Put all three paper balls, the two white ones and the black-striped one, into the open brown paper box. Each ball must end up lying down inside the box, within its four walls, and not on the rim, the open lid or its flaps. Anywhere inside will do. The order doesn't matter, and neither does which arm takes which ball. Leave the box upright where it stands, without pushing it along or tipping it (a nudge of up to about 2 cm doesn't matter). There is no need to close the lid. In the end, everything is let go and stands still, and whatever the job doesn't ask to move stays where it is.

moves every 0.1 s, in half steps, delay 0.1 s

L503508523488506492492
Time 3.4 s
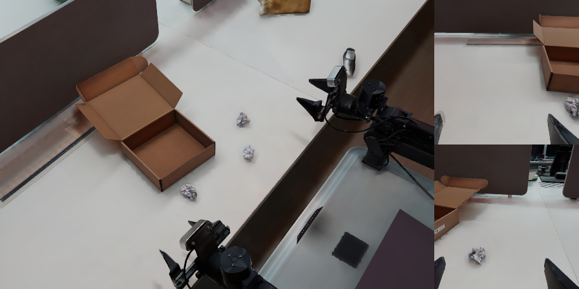C550 R563715485414506550550500587088 L477726372423515562562498578088

L504518546475510482492
L505512559473514481495
L501504558473512483500
L502508558473512481500
L503512559473512481500
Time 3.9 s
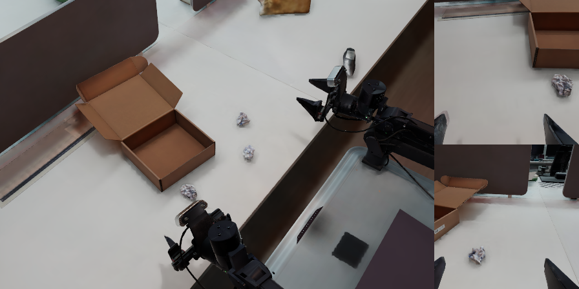C550 R563715485414506550550500587088 L480732384436543563571503570081

L504516557472512479500
L506518556469514478500
L508520555468514476500
L508522555468514476500
L511524556468514475500
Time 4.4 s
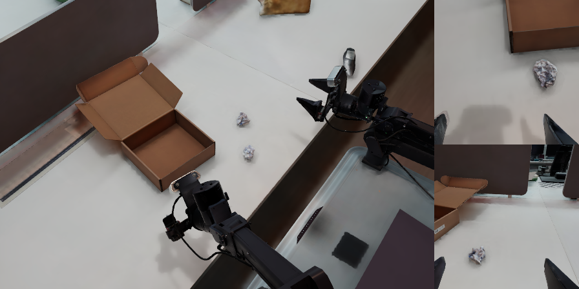C550 R563715485414506550550500587088 L480736396450566556578507562081

L512522556469516474500
L511514532480510483500
L511514526483508485500
L510514528480508484500
L509512533480510484500
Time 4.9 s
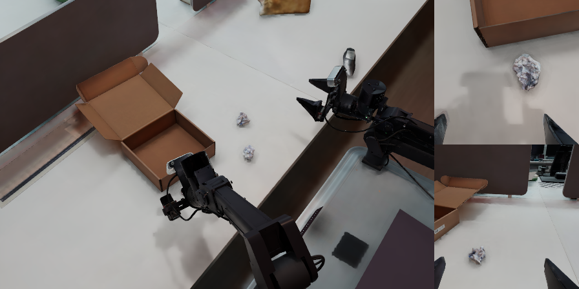C550 R563715485414506550550500587088 L482740408467583544584506553081

L510508518486508488500
L509508511490506491500
L507506512490506491500
L507506517490506491500
L505506513490506491500
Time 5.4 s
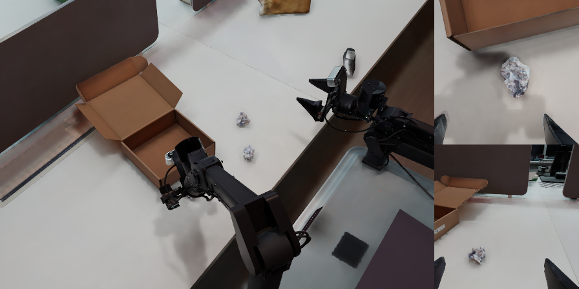C550 R563715485414506550550500587088 L482741412474589538587505549081

L507504512490506491500
L506504510492504492500
L509504511492504492500
L507504506493504494500
L507500501496502495500
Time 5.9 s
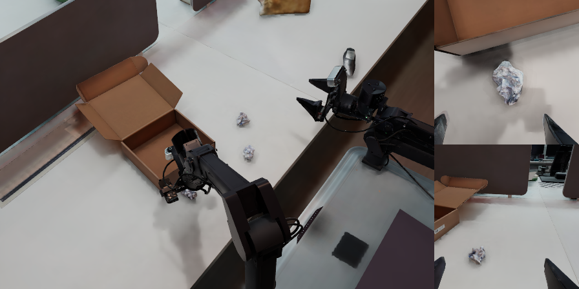C550 R563715485414506550550500587088 L483743415479592532588503546081

L506498498
L504498498
L504498498
L504498498
hold
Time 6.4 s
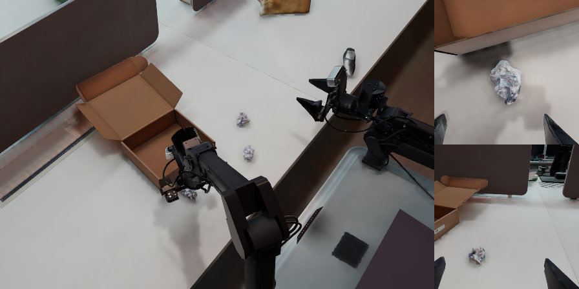C550 R563715485414506550550500587088 L483743415480593532589503546081

hold
hold
hold
L498520512500500500486
L497542523500500500486
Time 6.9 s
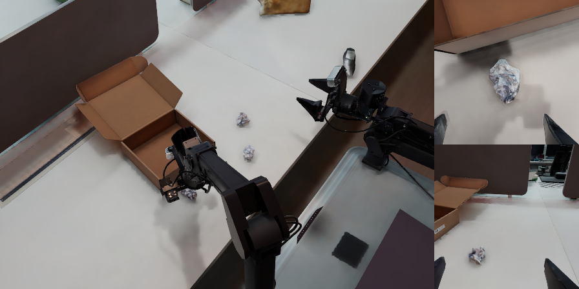C550 R563715485414506550550500587088 L483743415481593531589503546078

L496534521501500502492
L496532517
L494532518
L494538516
L493526509
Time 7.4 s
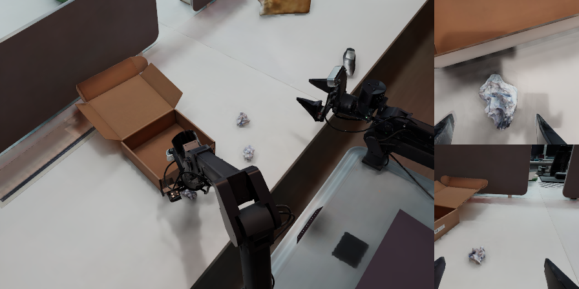C550 R563715485414506550550500587088 L483752420481593532589502545067

L492520508
L493520505
L493522505
L495520504
L495518504
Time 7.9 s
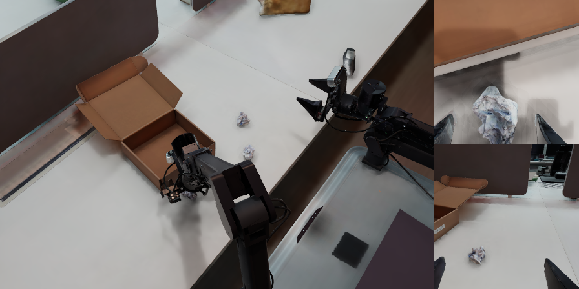C550 R563715485414506550550500587088 L482755422481593532589502545067

L494516502
L494516502
L496510500500500500460
L497506497500500500460
L499504498500500500460
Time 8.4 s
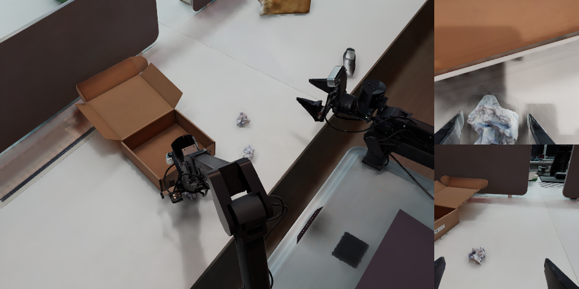C550 R563715485414506550550500587088 L482758423481593532589502545046

L499504498500500500471
L499504498500500500471
L499502498501500502471
hold
hold
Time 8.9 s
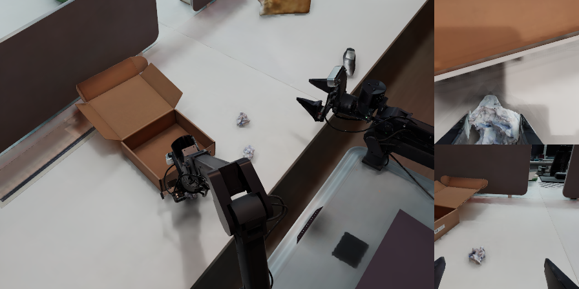C550 R563715485414506550550500587088 L482758423481593533589502545039

hold
hold
L501474497
L505448496
L505414507497494499490
L503398518499488498490
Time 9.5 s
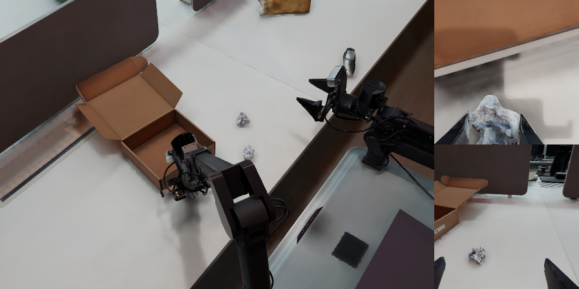C550 R563715485414506550550500587088 L482753422481593532589502545039

L498404536497484499490
L490416543497482497490
L480448552495484498490
L476472551494486496490
L474498552494488496490
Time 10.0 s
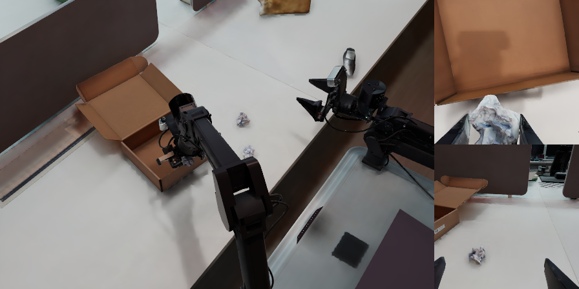C550 R563715485414506550550500587088 L479733434479593530584502554039

L473508555495488498490
L474524552496488500490
L477532549497488499490
L484542544497488499490
L488548538499488498490
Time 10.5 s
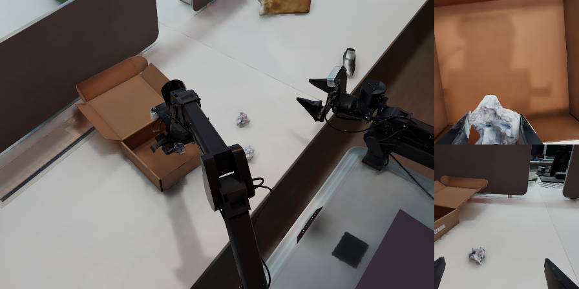C550 R563715485414506550550500587088 L472740448478594525579503561039

L494530522499492498490
L495526519
L495526519503496501490
L496534517
L498524512
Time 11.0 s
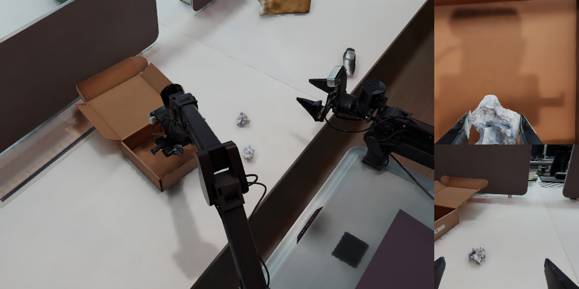C550 R563715485414506550550500587088 L471749452478595523577502564039

L498518510
L499516507
L500518506
L500516504
L500514504
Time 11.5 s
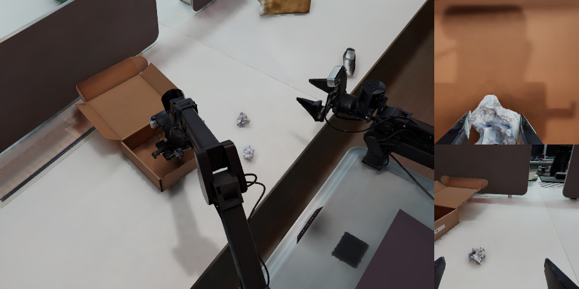C550 R563715485414506550550500587088 L471753453478595523577502564039

L500516504
L498516505
L500510504
L500502504
hold
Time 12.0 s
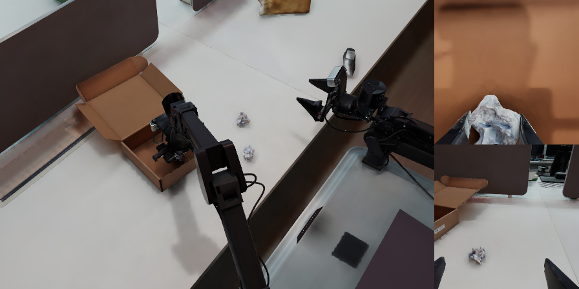C550 R563715485414506550550500587088 L471756453478595523577502564039

hold
hold
L499498503
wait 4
L501498502500498500520
L501498502500498500520
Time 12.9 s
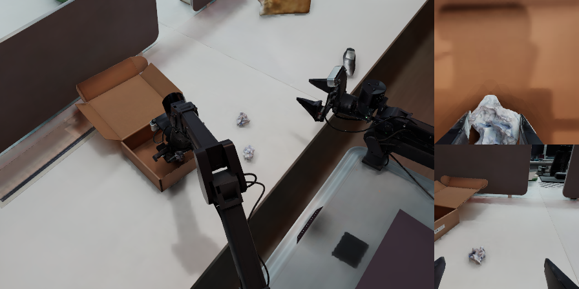C550 R563715485414506550550500587088 L471756454477595523576502565041

L502500499500500500516
L500504496
L500502496
hold
hold
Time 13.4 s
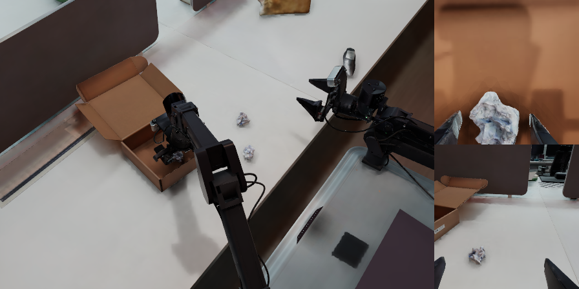C550 R563715485414506550550500587088 L471756454477595523576503565057

L506470498
L516444496
L537416491501504502500
L556406489503510501500
L569426488501512502523
L569448488500512500523
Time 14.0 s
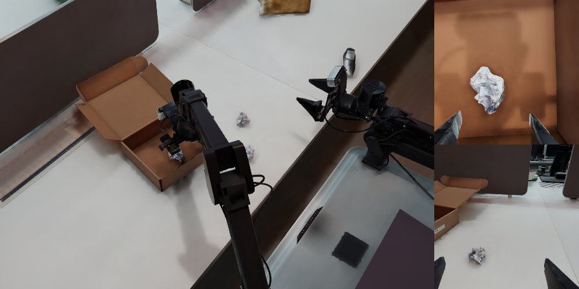C550 R563715485414506550550500587088 L478742452477594525578503562062

L550476490498508501513
L550488490500508500500
L560490492501508502500
L570492497503508501500
L577498502504510500500
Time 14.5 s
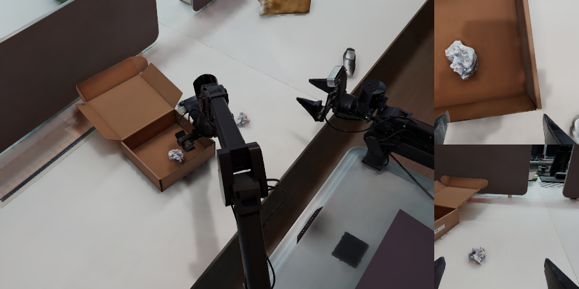C550 R563715485414506550550500587088 L493736450479594526583503555079

L572506500503510501500
L567510500503510503500
L568510502503510503500
L568510502503510501500
L542504502
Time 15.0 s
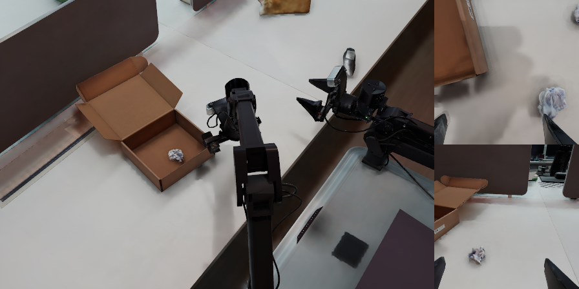C550 R563715485414506550550500587088 L510739450481594530588503547079

L535504501503504501500
L535504501505504502500
L539504499
L531500502
L522500501503502501500
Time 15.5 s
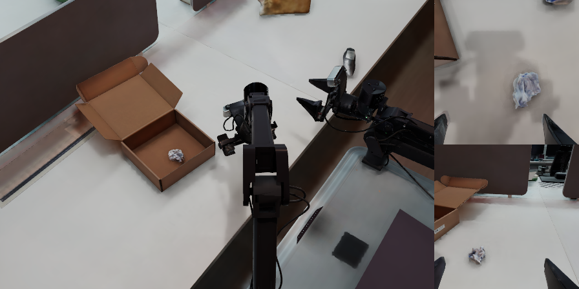C550 R563715485414506550550500587088 L520741449482593532591503542079

L517502499
L519502499
L518502501
L515500500
L513502501
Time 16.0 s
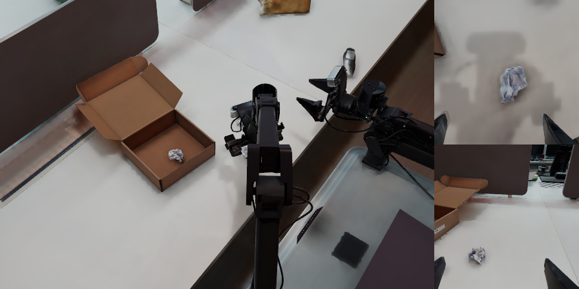C550 R563715485414506550550500587088 L524741449482593533591503541079

L515504500
L511504500500500500500
L506504500
hold
hold
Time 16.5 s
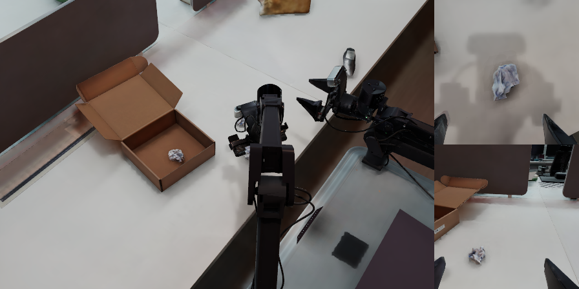C550 R563715485414506550550500587088 L526741449482593533591503541079

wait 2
L498524512500500500483
L497544523500500500483
L497536519498500501490
L496532517
L493528520
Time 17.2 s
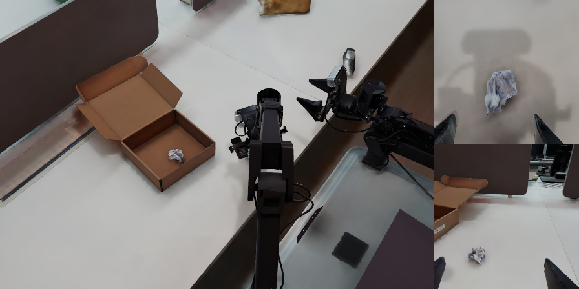C550 R563715485414506550550500587088 L527748452482593532591503542063

L493532518
L495522513
L495516513
L494516511
L496516510
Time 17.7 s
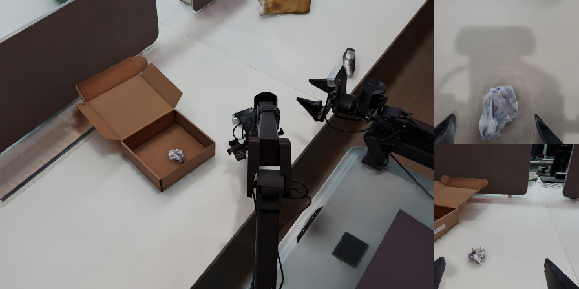C550 R563715485414506550550500587088 L525754455482593532591503542063

L496514510
L498512510
L497514508
L497510508
L498506505502502499460
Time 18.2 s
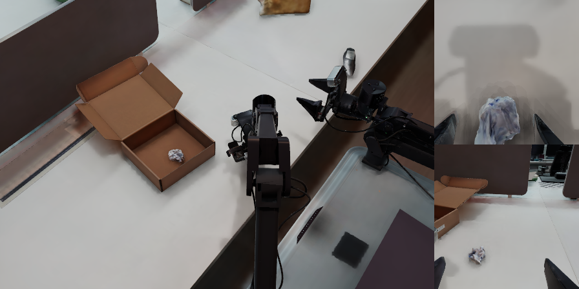C550 R563715485414506550550500587088 L525757456481593532591503542063

L500502504502502499460
L501502502500502500460
L501500502499502498479
L500500500499502498481
L500500500499502498481
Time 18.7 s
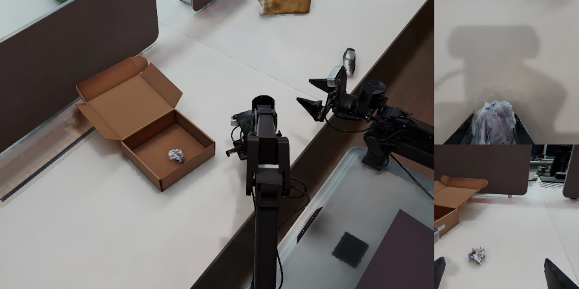C550 R563715485414506550550500587088 L525758457482593533591503542029

L500500500500500500481
hold
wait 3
L489472505
L480444509
L453422518504510500490
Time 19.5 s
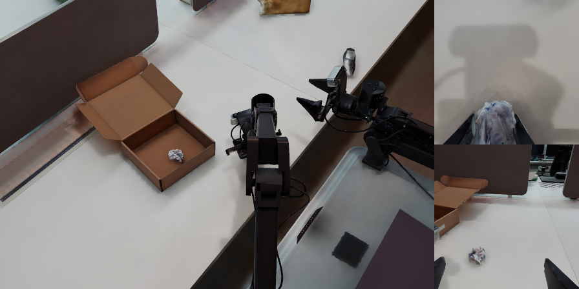C550 R563715485414506550550500587088 L524755457482593533591503541029

L432416518509520501490
L416418518512524504490
L418424517514526503490
L425442512512526502490
L435454510512526502490
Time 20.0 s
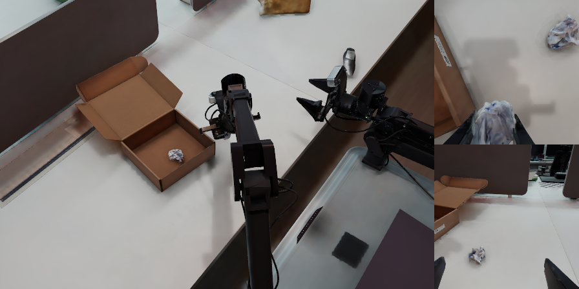C550 R563715485414506550550500587088 L504738462486590542596502528029

L459470506507518501490
L457476507509516501490
L447478509511518500490
L430490510512520502490
L420498512512518504490
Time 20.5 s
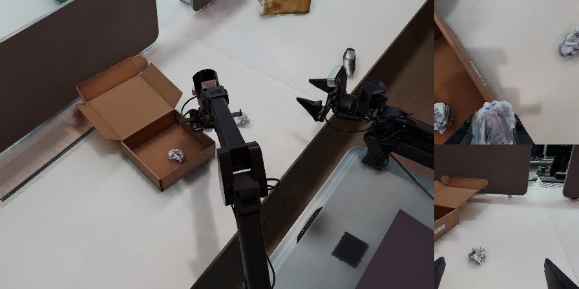C550 R563715485414506550550500587088 L493734462491587548599501516029

L433518515512520502490
L441526518513522501490
L448536522513522501490
L454540524513522501490
L474522520511516500490
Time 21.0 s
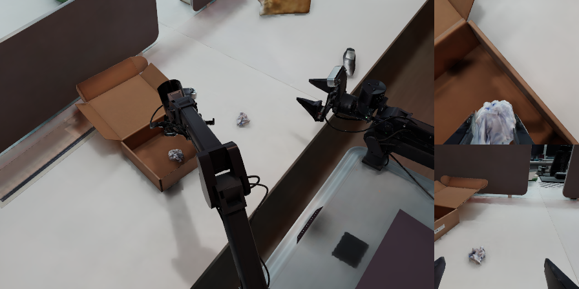C550 R563715485414506550550500587088 L477741464497584555600501503029

L482522519509510501490
L484522520509506501490
L484530518506506500490
L489520511504504498490
L490514508
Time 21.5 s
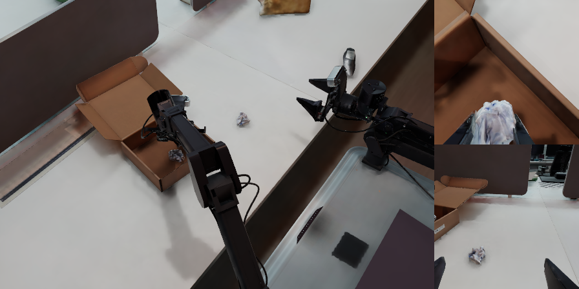C550 R563715485414506550550500587088 L472749467500582557600501498029

L494510511506502500490
L498512510506502500490
L499514507
L499514507
L500514506
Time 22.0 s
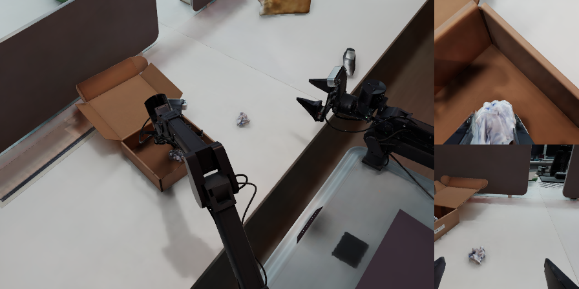C550 R563715485414506550550500587088 L470753468500582558600502498029

L500514506
L500510504
L502506504
L502500504
L502498504
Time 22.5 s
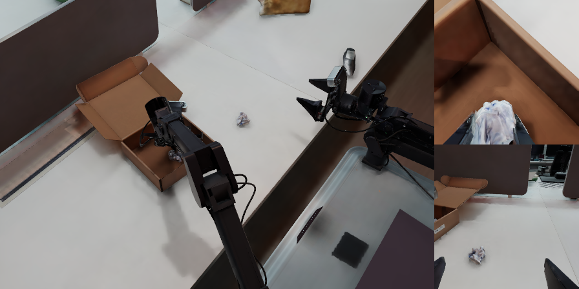C550 R563715485414506550550500587088 L470755468500581558600502498029

L503498503
L503500503
hold
hold
hold
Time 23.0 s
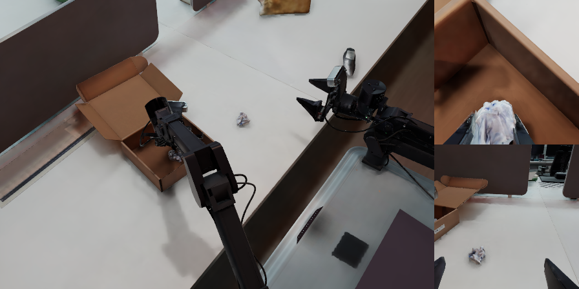C550 R563715485414506550550500587088 L470755469501581559600501497029

hold
hold
R489506500496498491492 L500498500500500500520
R477514503493498483492 L500498500500500500520
R474510505492498482495 L500478485500500500516
R473504507493500483500 L498456468
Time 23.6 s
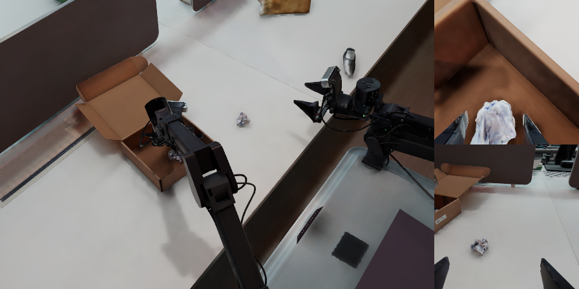C550 R560718484413516548548500588081 L470755468501581559600501497047

R474504506493498483500 L495442448
R476504506494498485500 L494442440
R482502503495500489500 L499462451
R480502504497500488500 L498468449498496501500
R476506506494500485500 L498466438497488499500
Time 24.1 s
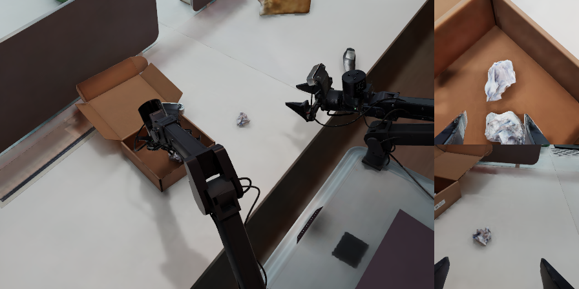C550 R554721485416532544547499588080 L469746455501581558600500498048

R483504505495498489500 L498470455498490501500
R482506503495498487500 L493472453498482501500
R477510503492498482500 L493474438496476500500
R483506501495498487500 L493478453496480502500
R484510503495500487500 L490474454498480501500
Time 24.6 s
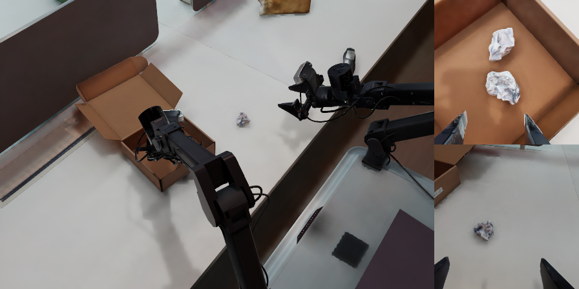C550 R549724486420545541545499589080 L469739443495582557600500509048

R479514502492498482500 L492478440496476500500
R474514505491498480500 L494470429496472500500
R474516505489498479500 L491468428494470500500
R476518504489498479500 L493474427494470500500
R475518502489498479500 L495478426493472499500
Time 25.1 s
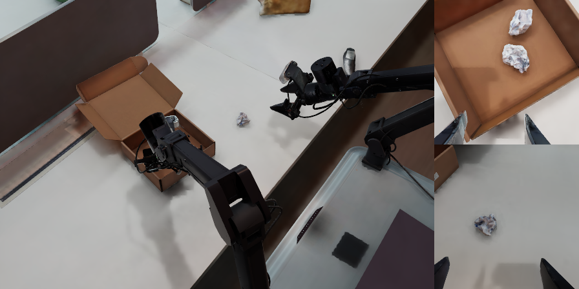C550 R543727487427558536543498590080 L469733430486583554597500525048

R474518500489498479500 L494480424493472499500
R474518500488498477500 L494480424493472499500
R475518502490498476500 L496482424493472499500
R477518501490498476500 L496482424493472499500
R479520502488498477500 L496484424493470499500
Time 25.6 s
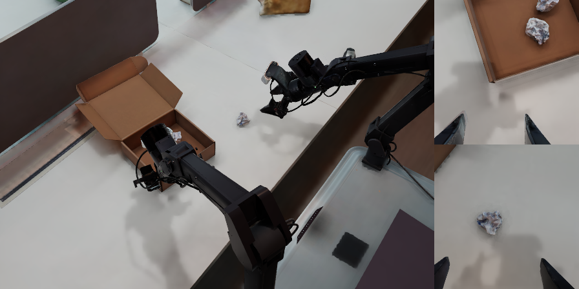C550 R535732488439574528540498591080 L469727412476585546589500546048

R479520502488498477500 L497486421493470499500
R478520500488496477500 L497486421493472499500
R478518499488496477500 L498486423493472499500
R488512496492498486500 L498492449494482500500
R492510497493498488500 L498494455494484500500
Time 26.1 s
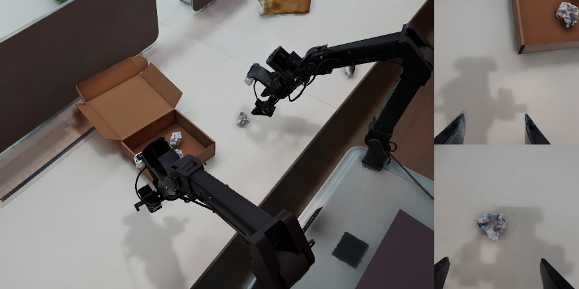C550 R529736489452585521539499592080 L469723397469587539579501561048

R490510498492498486500 L498496453493484499500
R486510497494498485500 L497492451493482499500
R494508496495498489500 L498496464496486500500
R497506497496498491500 L500498470496488500500
R495506498494498492500 L498498470496490500500
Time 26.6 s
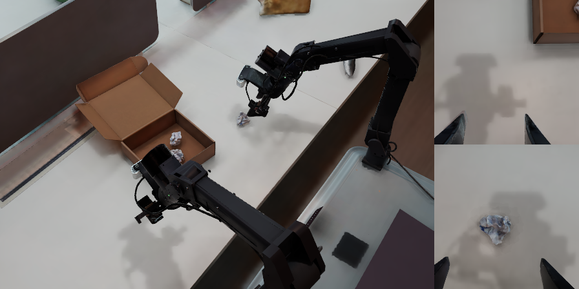C550 R526738490459589517538500593080 L469721390466588535573501568048

R495506498494498492500 L497498473496490500500
R497506497495498493500 L498498475496490500500
R499504498497500493500 L499498477496490500500
R497504499497500493500 L499498477496492500500
R497504499497498493500 L499500477496492500500
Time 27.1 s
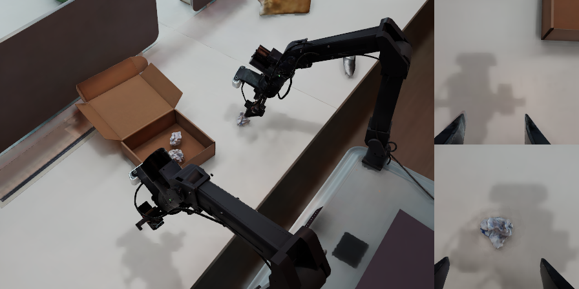C550 R524739490463592515537500593080 L469720386465588532570501572048

R498504496498498494500 L499500481496494500500
R503502497 L499502487496494500500
R503500497 L499502492496496502500
R503500497 L499502492
L498502494
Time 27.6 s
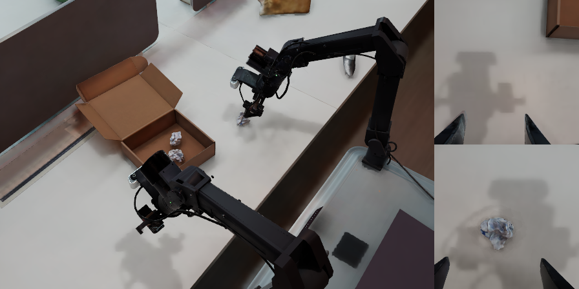C550 R524740490465593514537500593080 L469720384465588531568501573048

L498500494
L498500496
hold
hold
hold
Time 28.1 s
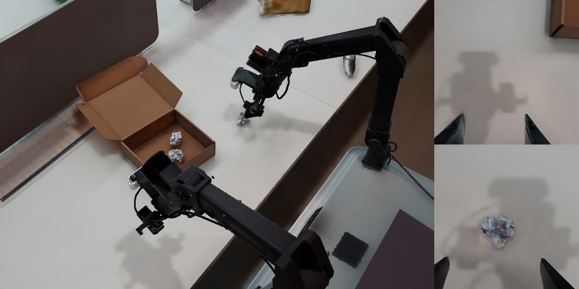C550 R524740489465593513537500593080 L469720384464588530567503574048

hold
R493522503500500500490
R484542504500500500490
R488536503500500500494
R488532503
R485532506
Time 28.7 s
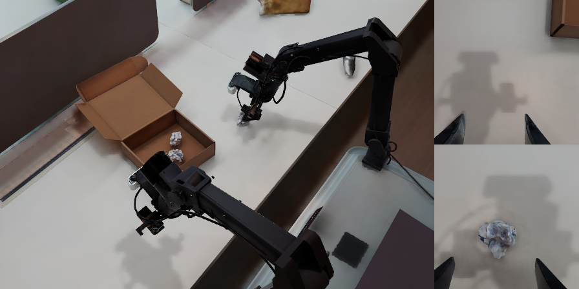C550 R522745490466593513537500593071 L469720383464588530567503574048

R487538505
R491528504
R491520504
R493518503
R494520502
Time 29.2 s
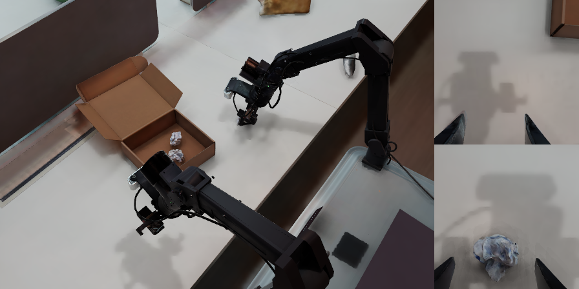C550 R520751491465593513537500593071 L469720383464588530567503574048

R494518502
R494518502
R494518502
R496514502
R498508501500500500460
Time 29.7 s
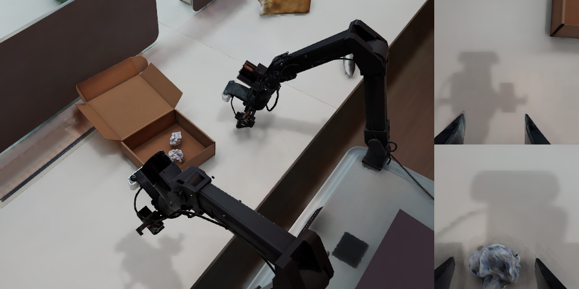C550 R518755491465593513537500593071 L469720383464588530567503574048

R500506500500500500460
R500504500500500500460
R501504502500500500470
R501504502500500500474
R501504502500502500474
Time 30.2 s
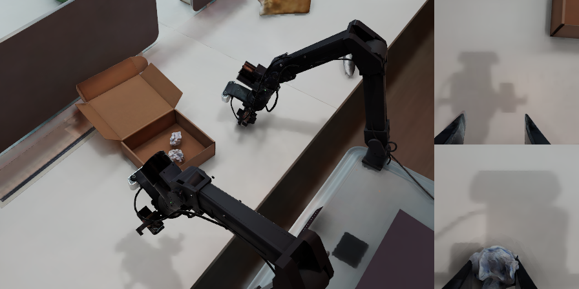C550 R518755491465593513536500593035 L469720383464588530567503574048

R501502502500502500474
R502502499
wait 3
R488476492
R475450482
R449428467500490506490
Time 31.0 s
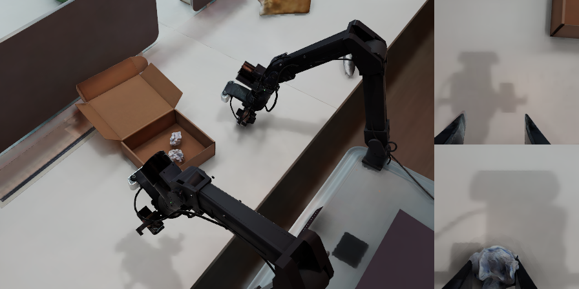C550 R516752490466593513537500593035 L469720383464588530567503574048

R435424458500482511490
R427428455499476513490
R424436454499474513490
R434450456500476511490
R437456459501478513490
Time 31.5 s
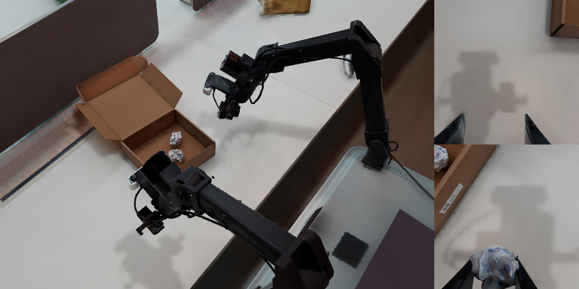C550 R499737481455589508522502598035 L469720383464588530567503574048

R457470470501484508490
R455474471499484509490
R447472466500482511490
R435474458501478513490
R431478455501478513490
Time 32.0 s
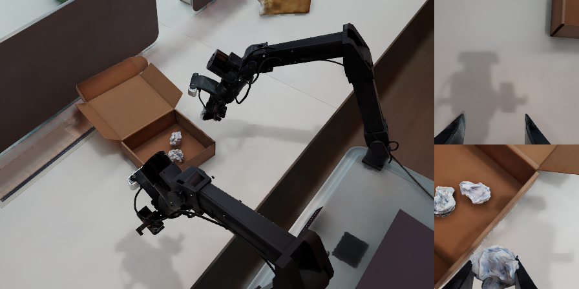C550 R487732473448585502509503600035 L469720383464588530567503574048

R432486457501478513490
R432492457501478513490
R430498458500478515490
R430502458500478515490
R433506459500478515490
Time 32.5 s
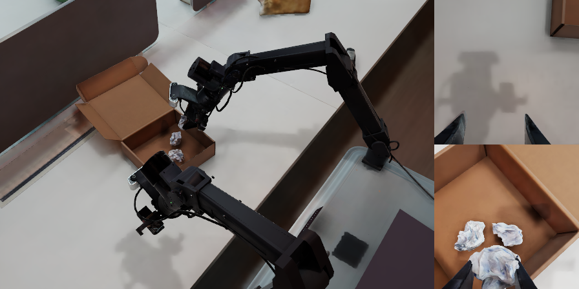C550 R472734464442581494493503600035 L469720383464588530567503574048

R433510459500478515490
R435516460501478517490
R438520461501478517490
R459504474501486513490
R465502478501492508490
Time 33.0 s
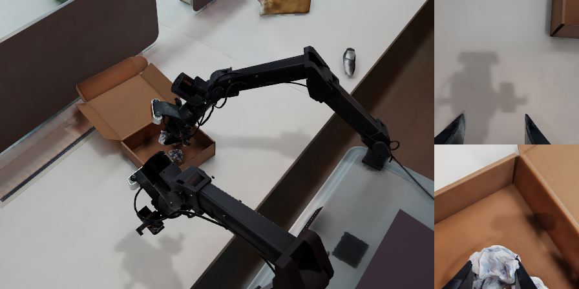C550 R460741456438577486480501598035 L469720383464588530567503574048

R461502479500496506490
R465512478
R480510484
R485504491
R484500494
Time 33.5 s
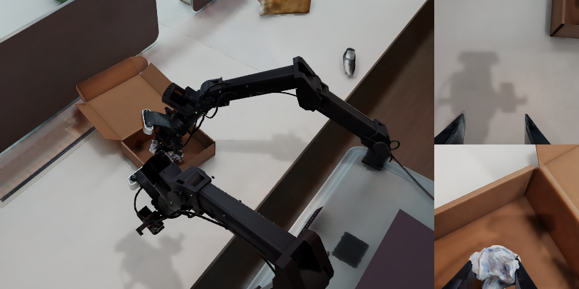C550 R454745452437576485478501597035 L469720383464588530567503574048

R486504493
R485502491
R484496492
R484496494
R486498493
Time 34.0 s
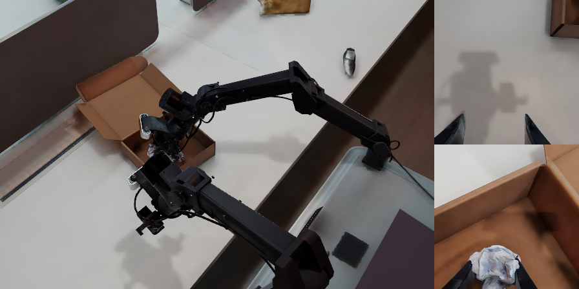C550 R452749452437576485478501597035 L469720383464588530567503574048

R489496494
R491488495
R490482498
R490482498
R493484499
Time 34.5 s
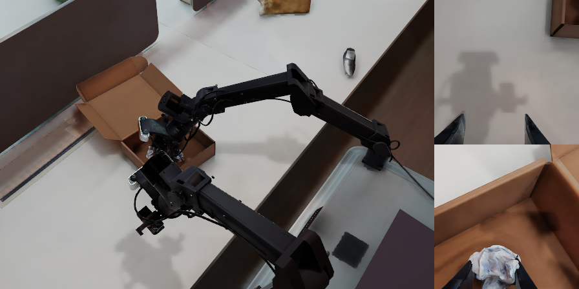C550 R451750451437576485478501597035 L469720383464588530567503574048

R495486498
R495488498
R497490497
R497492497
R497494499
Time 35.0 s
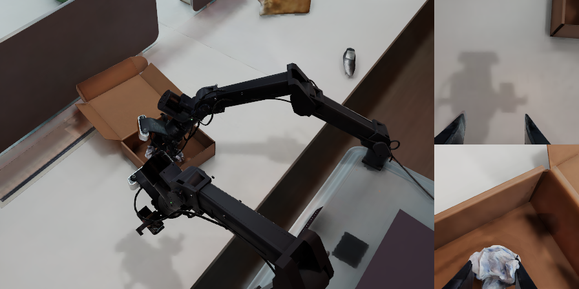C550 R451749451436575485478500597035 L469720383464588530567503574048

R500494500
hold
hold
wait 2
R500498500500500500520
R500498500500500500520
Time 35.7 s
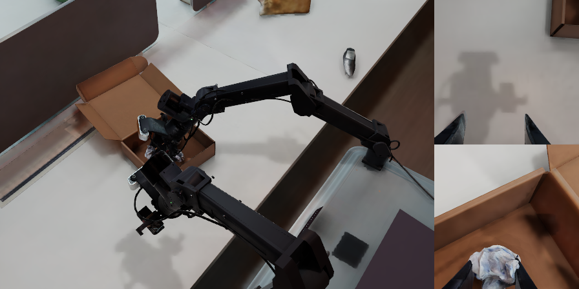C550 R451749451436575485478500597038 L469720383464588530567503574048

R500498500500500500516
hold
hold
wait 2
R506474500
R515448500
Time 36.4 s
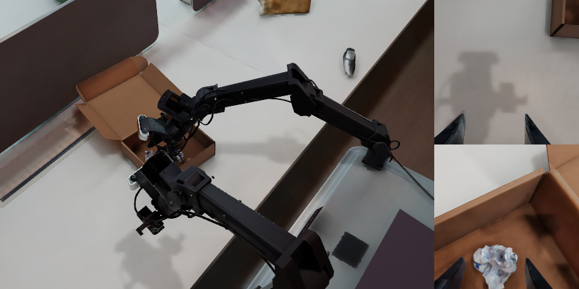C550 R451748451436576485478500597053 L469720383464588530567503574048

R530422500
R545414498
R552420500
R552424500
R548438500
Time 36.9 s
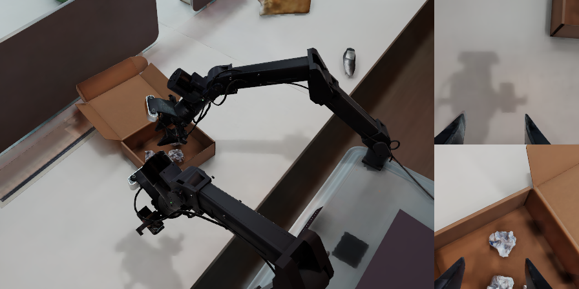C550 R460726451434574485478500597053 L469720383464588530567503574048

R541450500
R526480500
R513502499
R504514500
R503514501
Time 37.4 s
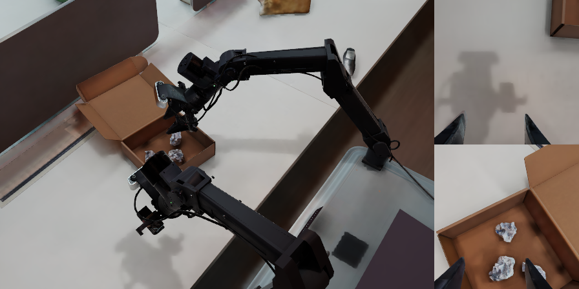C550 R465718451435574485478500597053 L469720383464588530567503574048

R500512500
R500512500
R500512500
R500510500
R500508500
R500506500
hold
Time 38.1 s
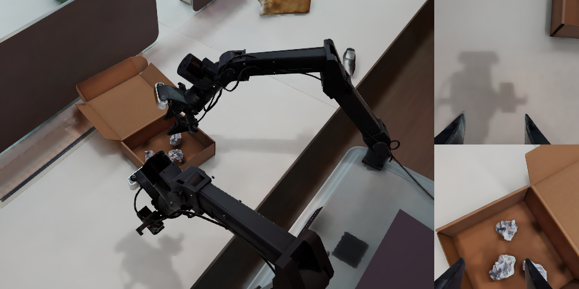C550 R465719451435575485478500597053 L469720383464588530567503574048

hold
hold
hold
hold
hold
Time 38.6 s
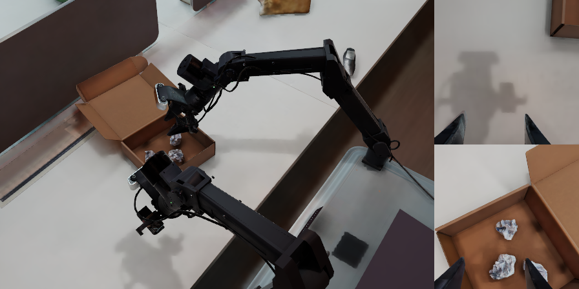C550 R465720451436575485478500597053 L469720383464588530567503574048

hold
hold
hold
hold
hold
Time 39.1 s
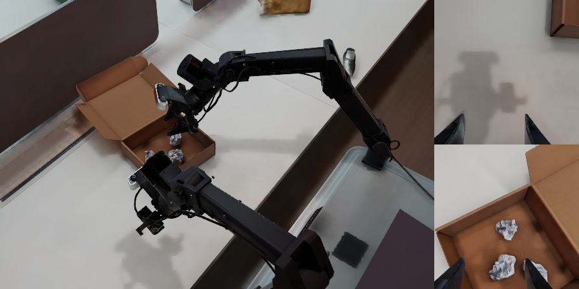C550 R465720451436575485478500597053 L469720383464588530567503574048

hold
hold
hold
hold
hold
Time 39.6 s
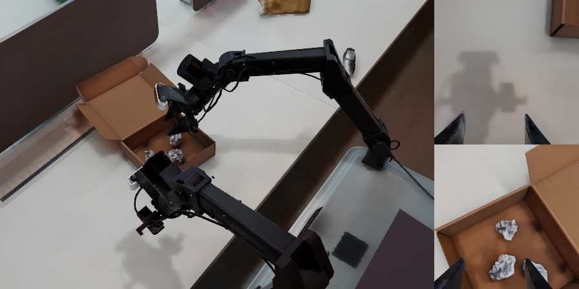C550 R465720451436575485478500597053 L469720383464588530567503574048

done
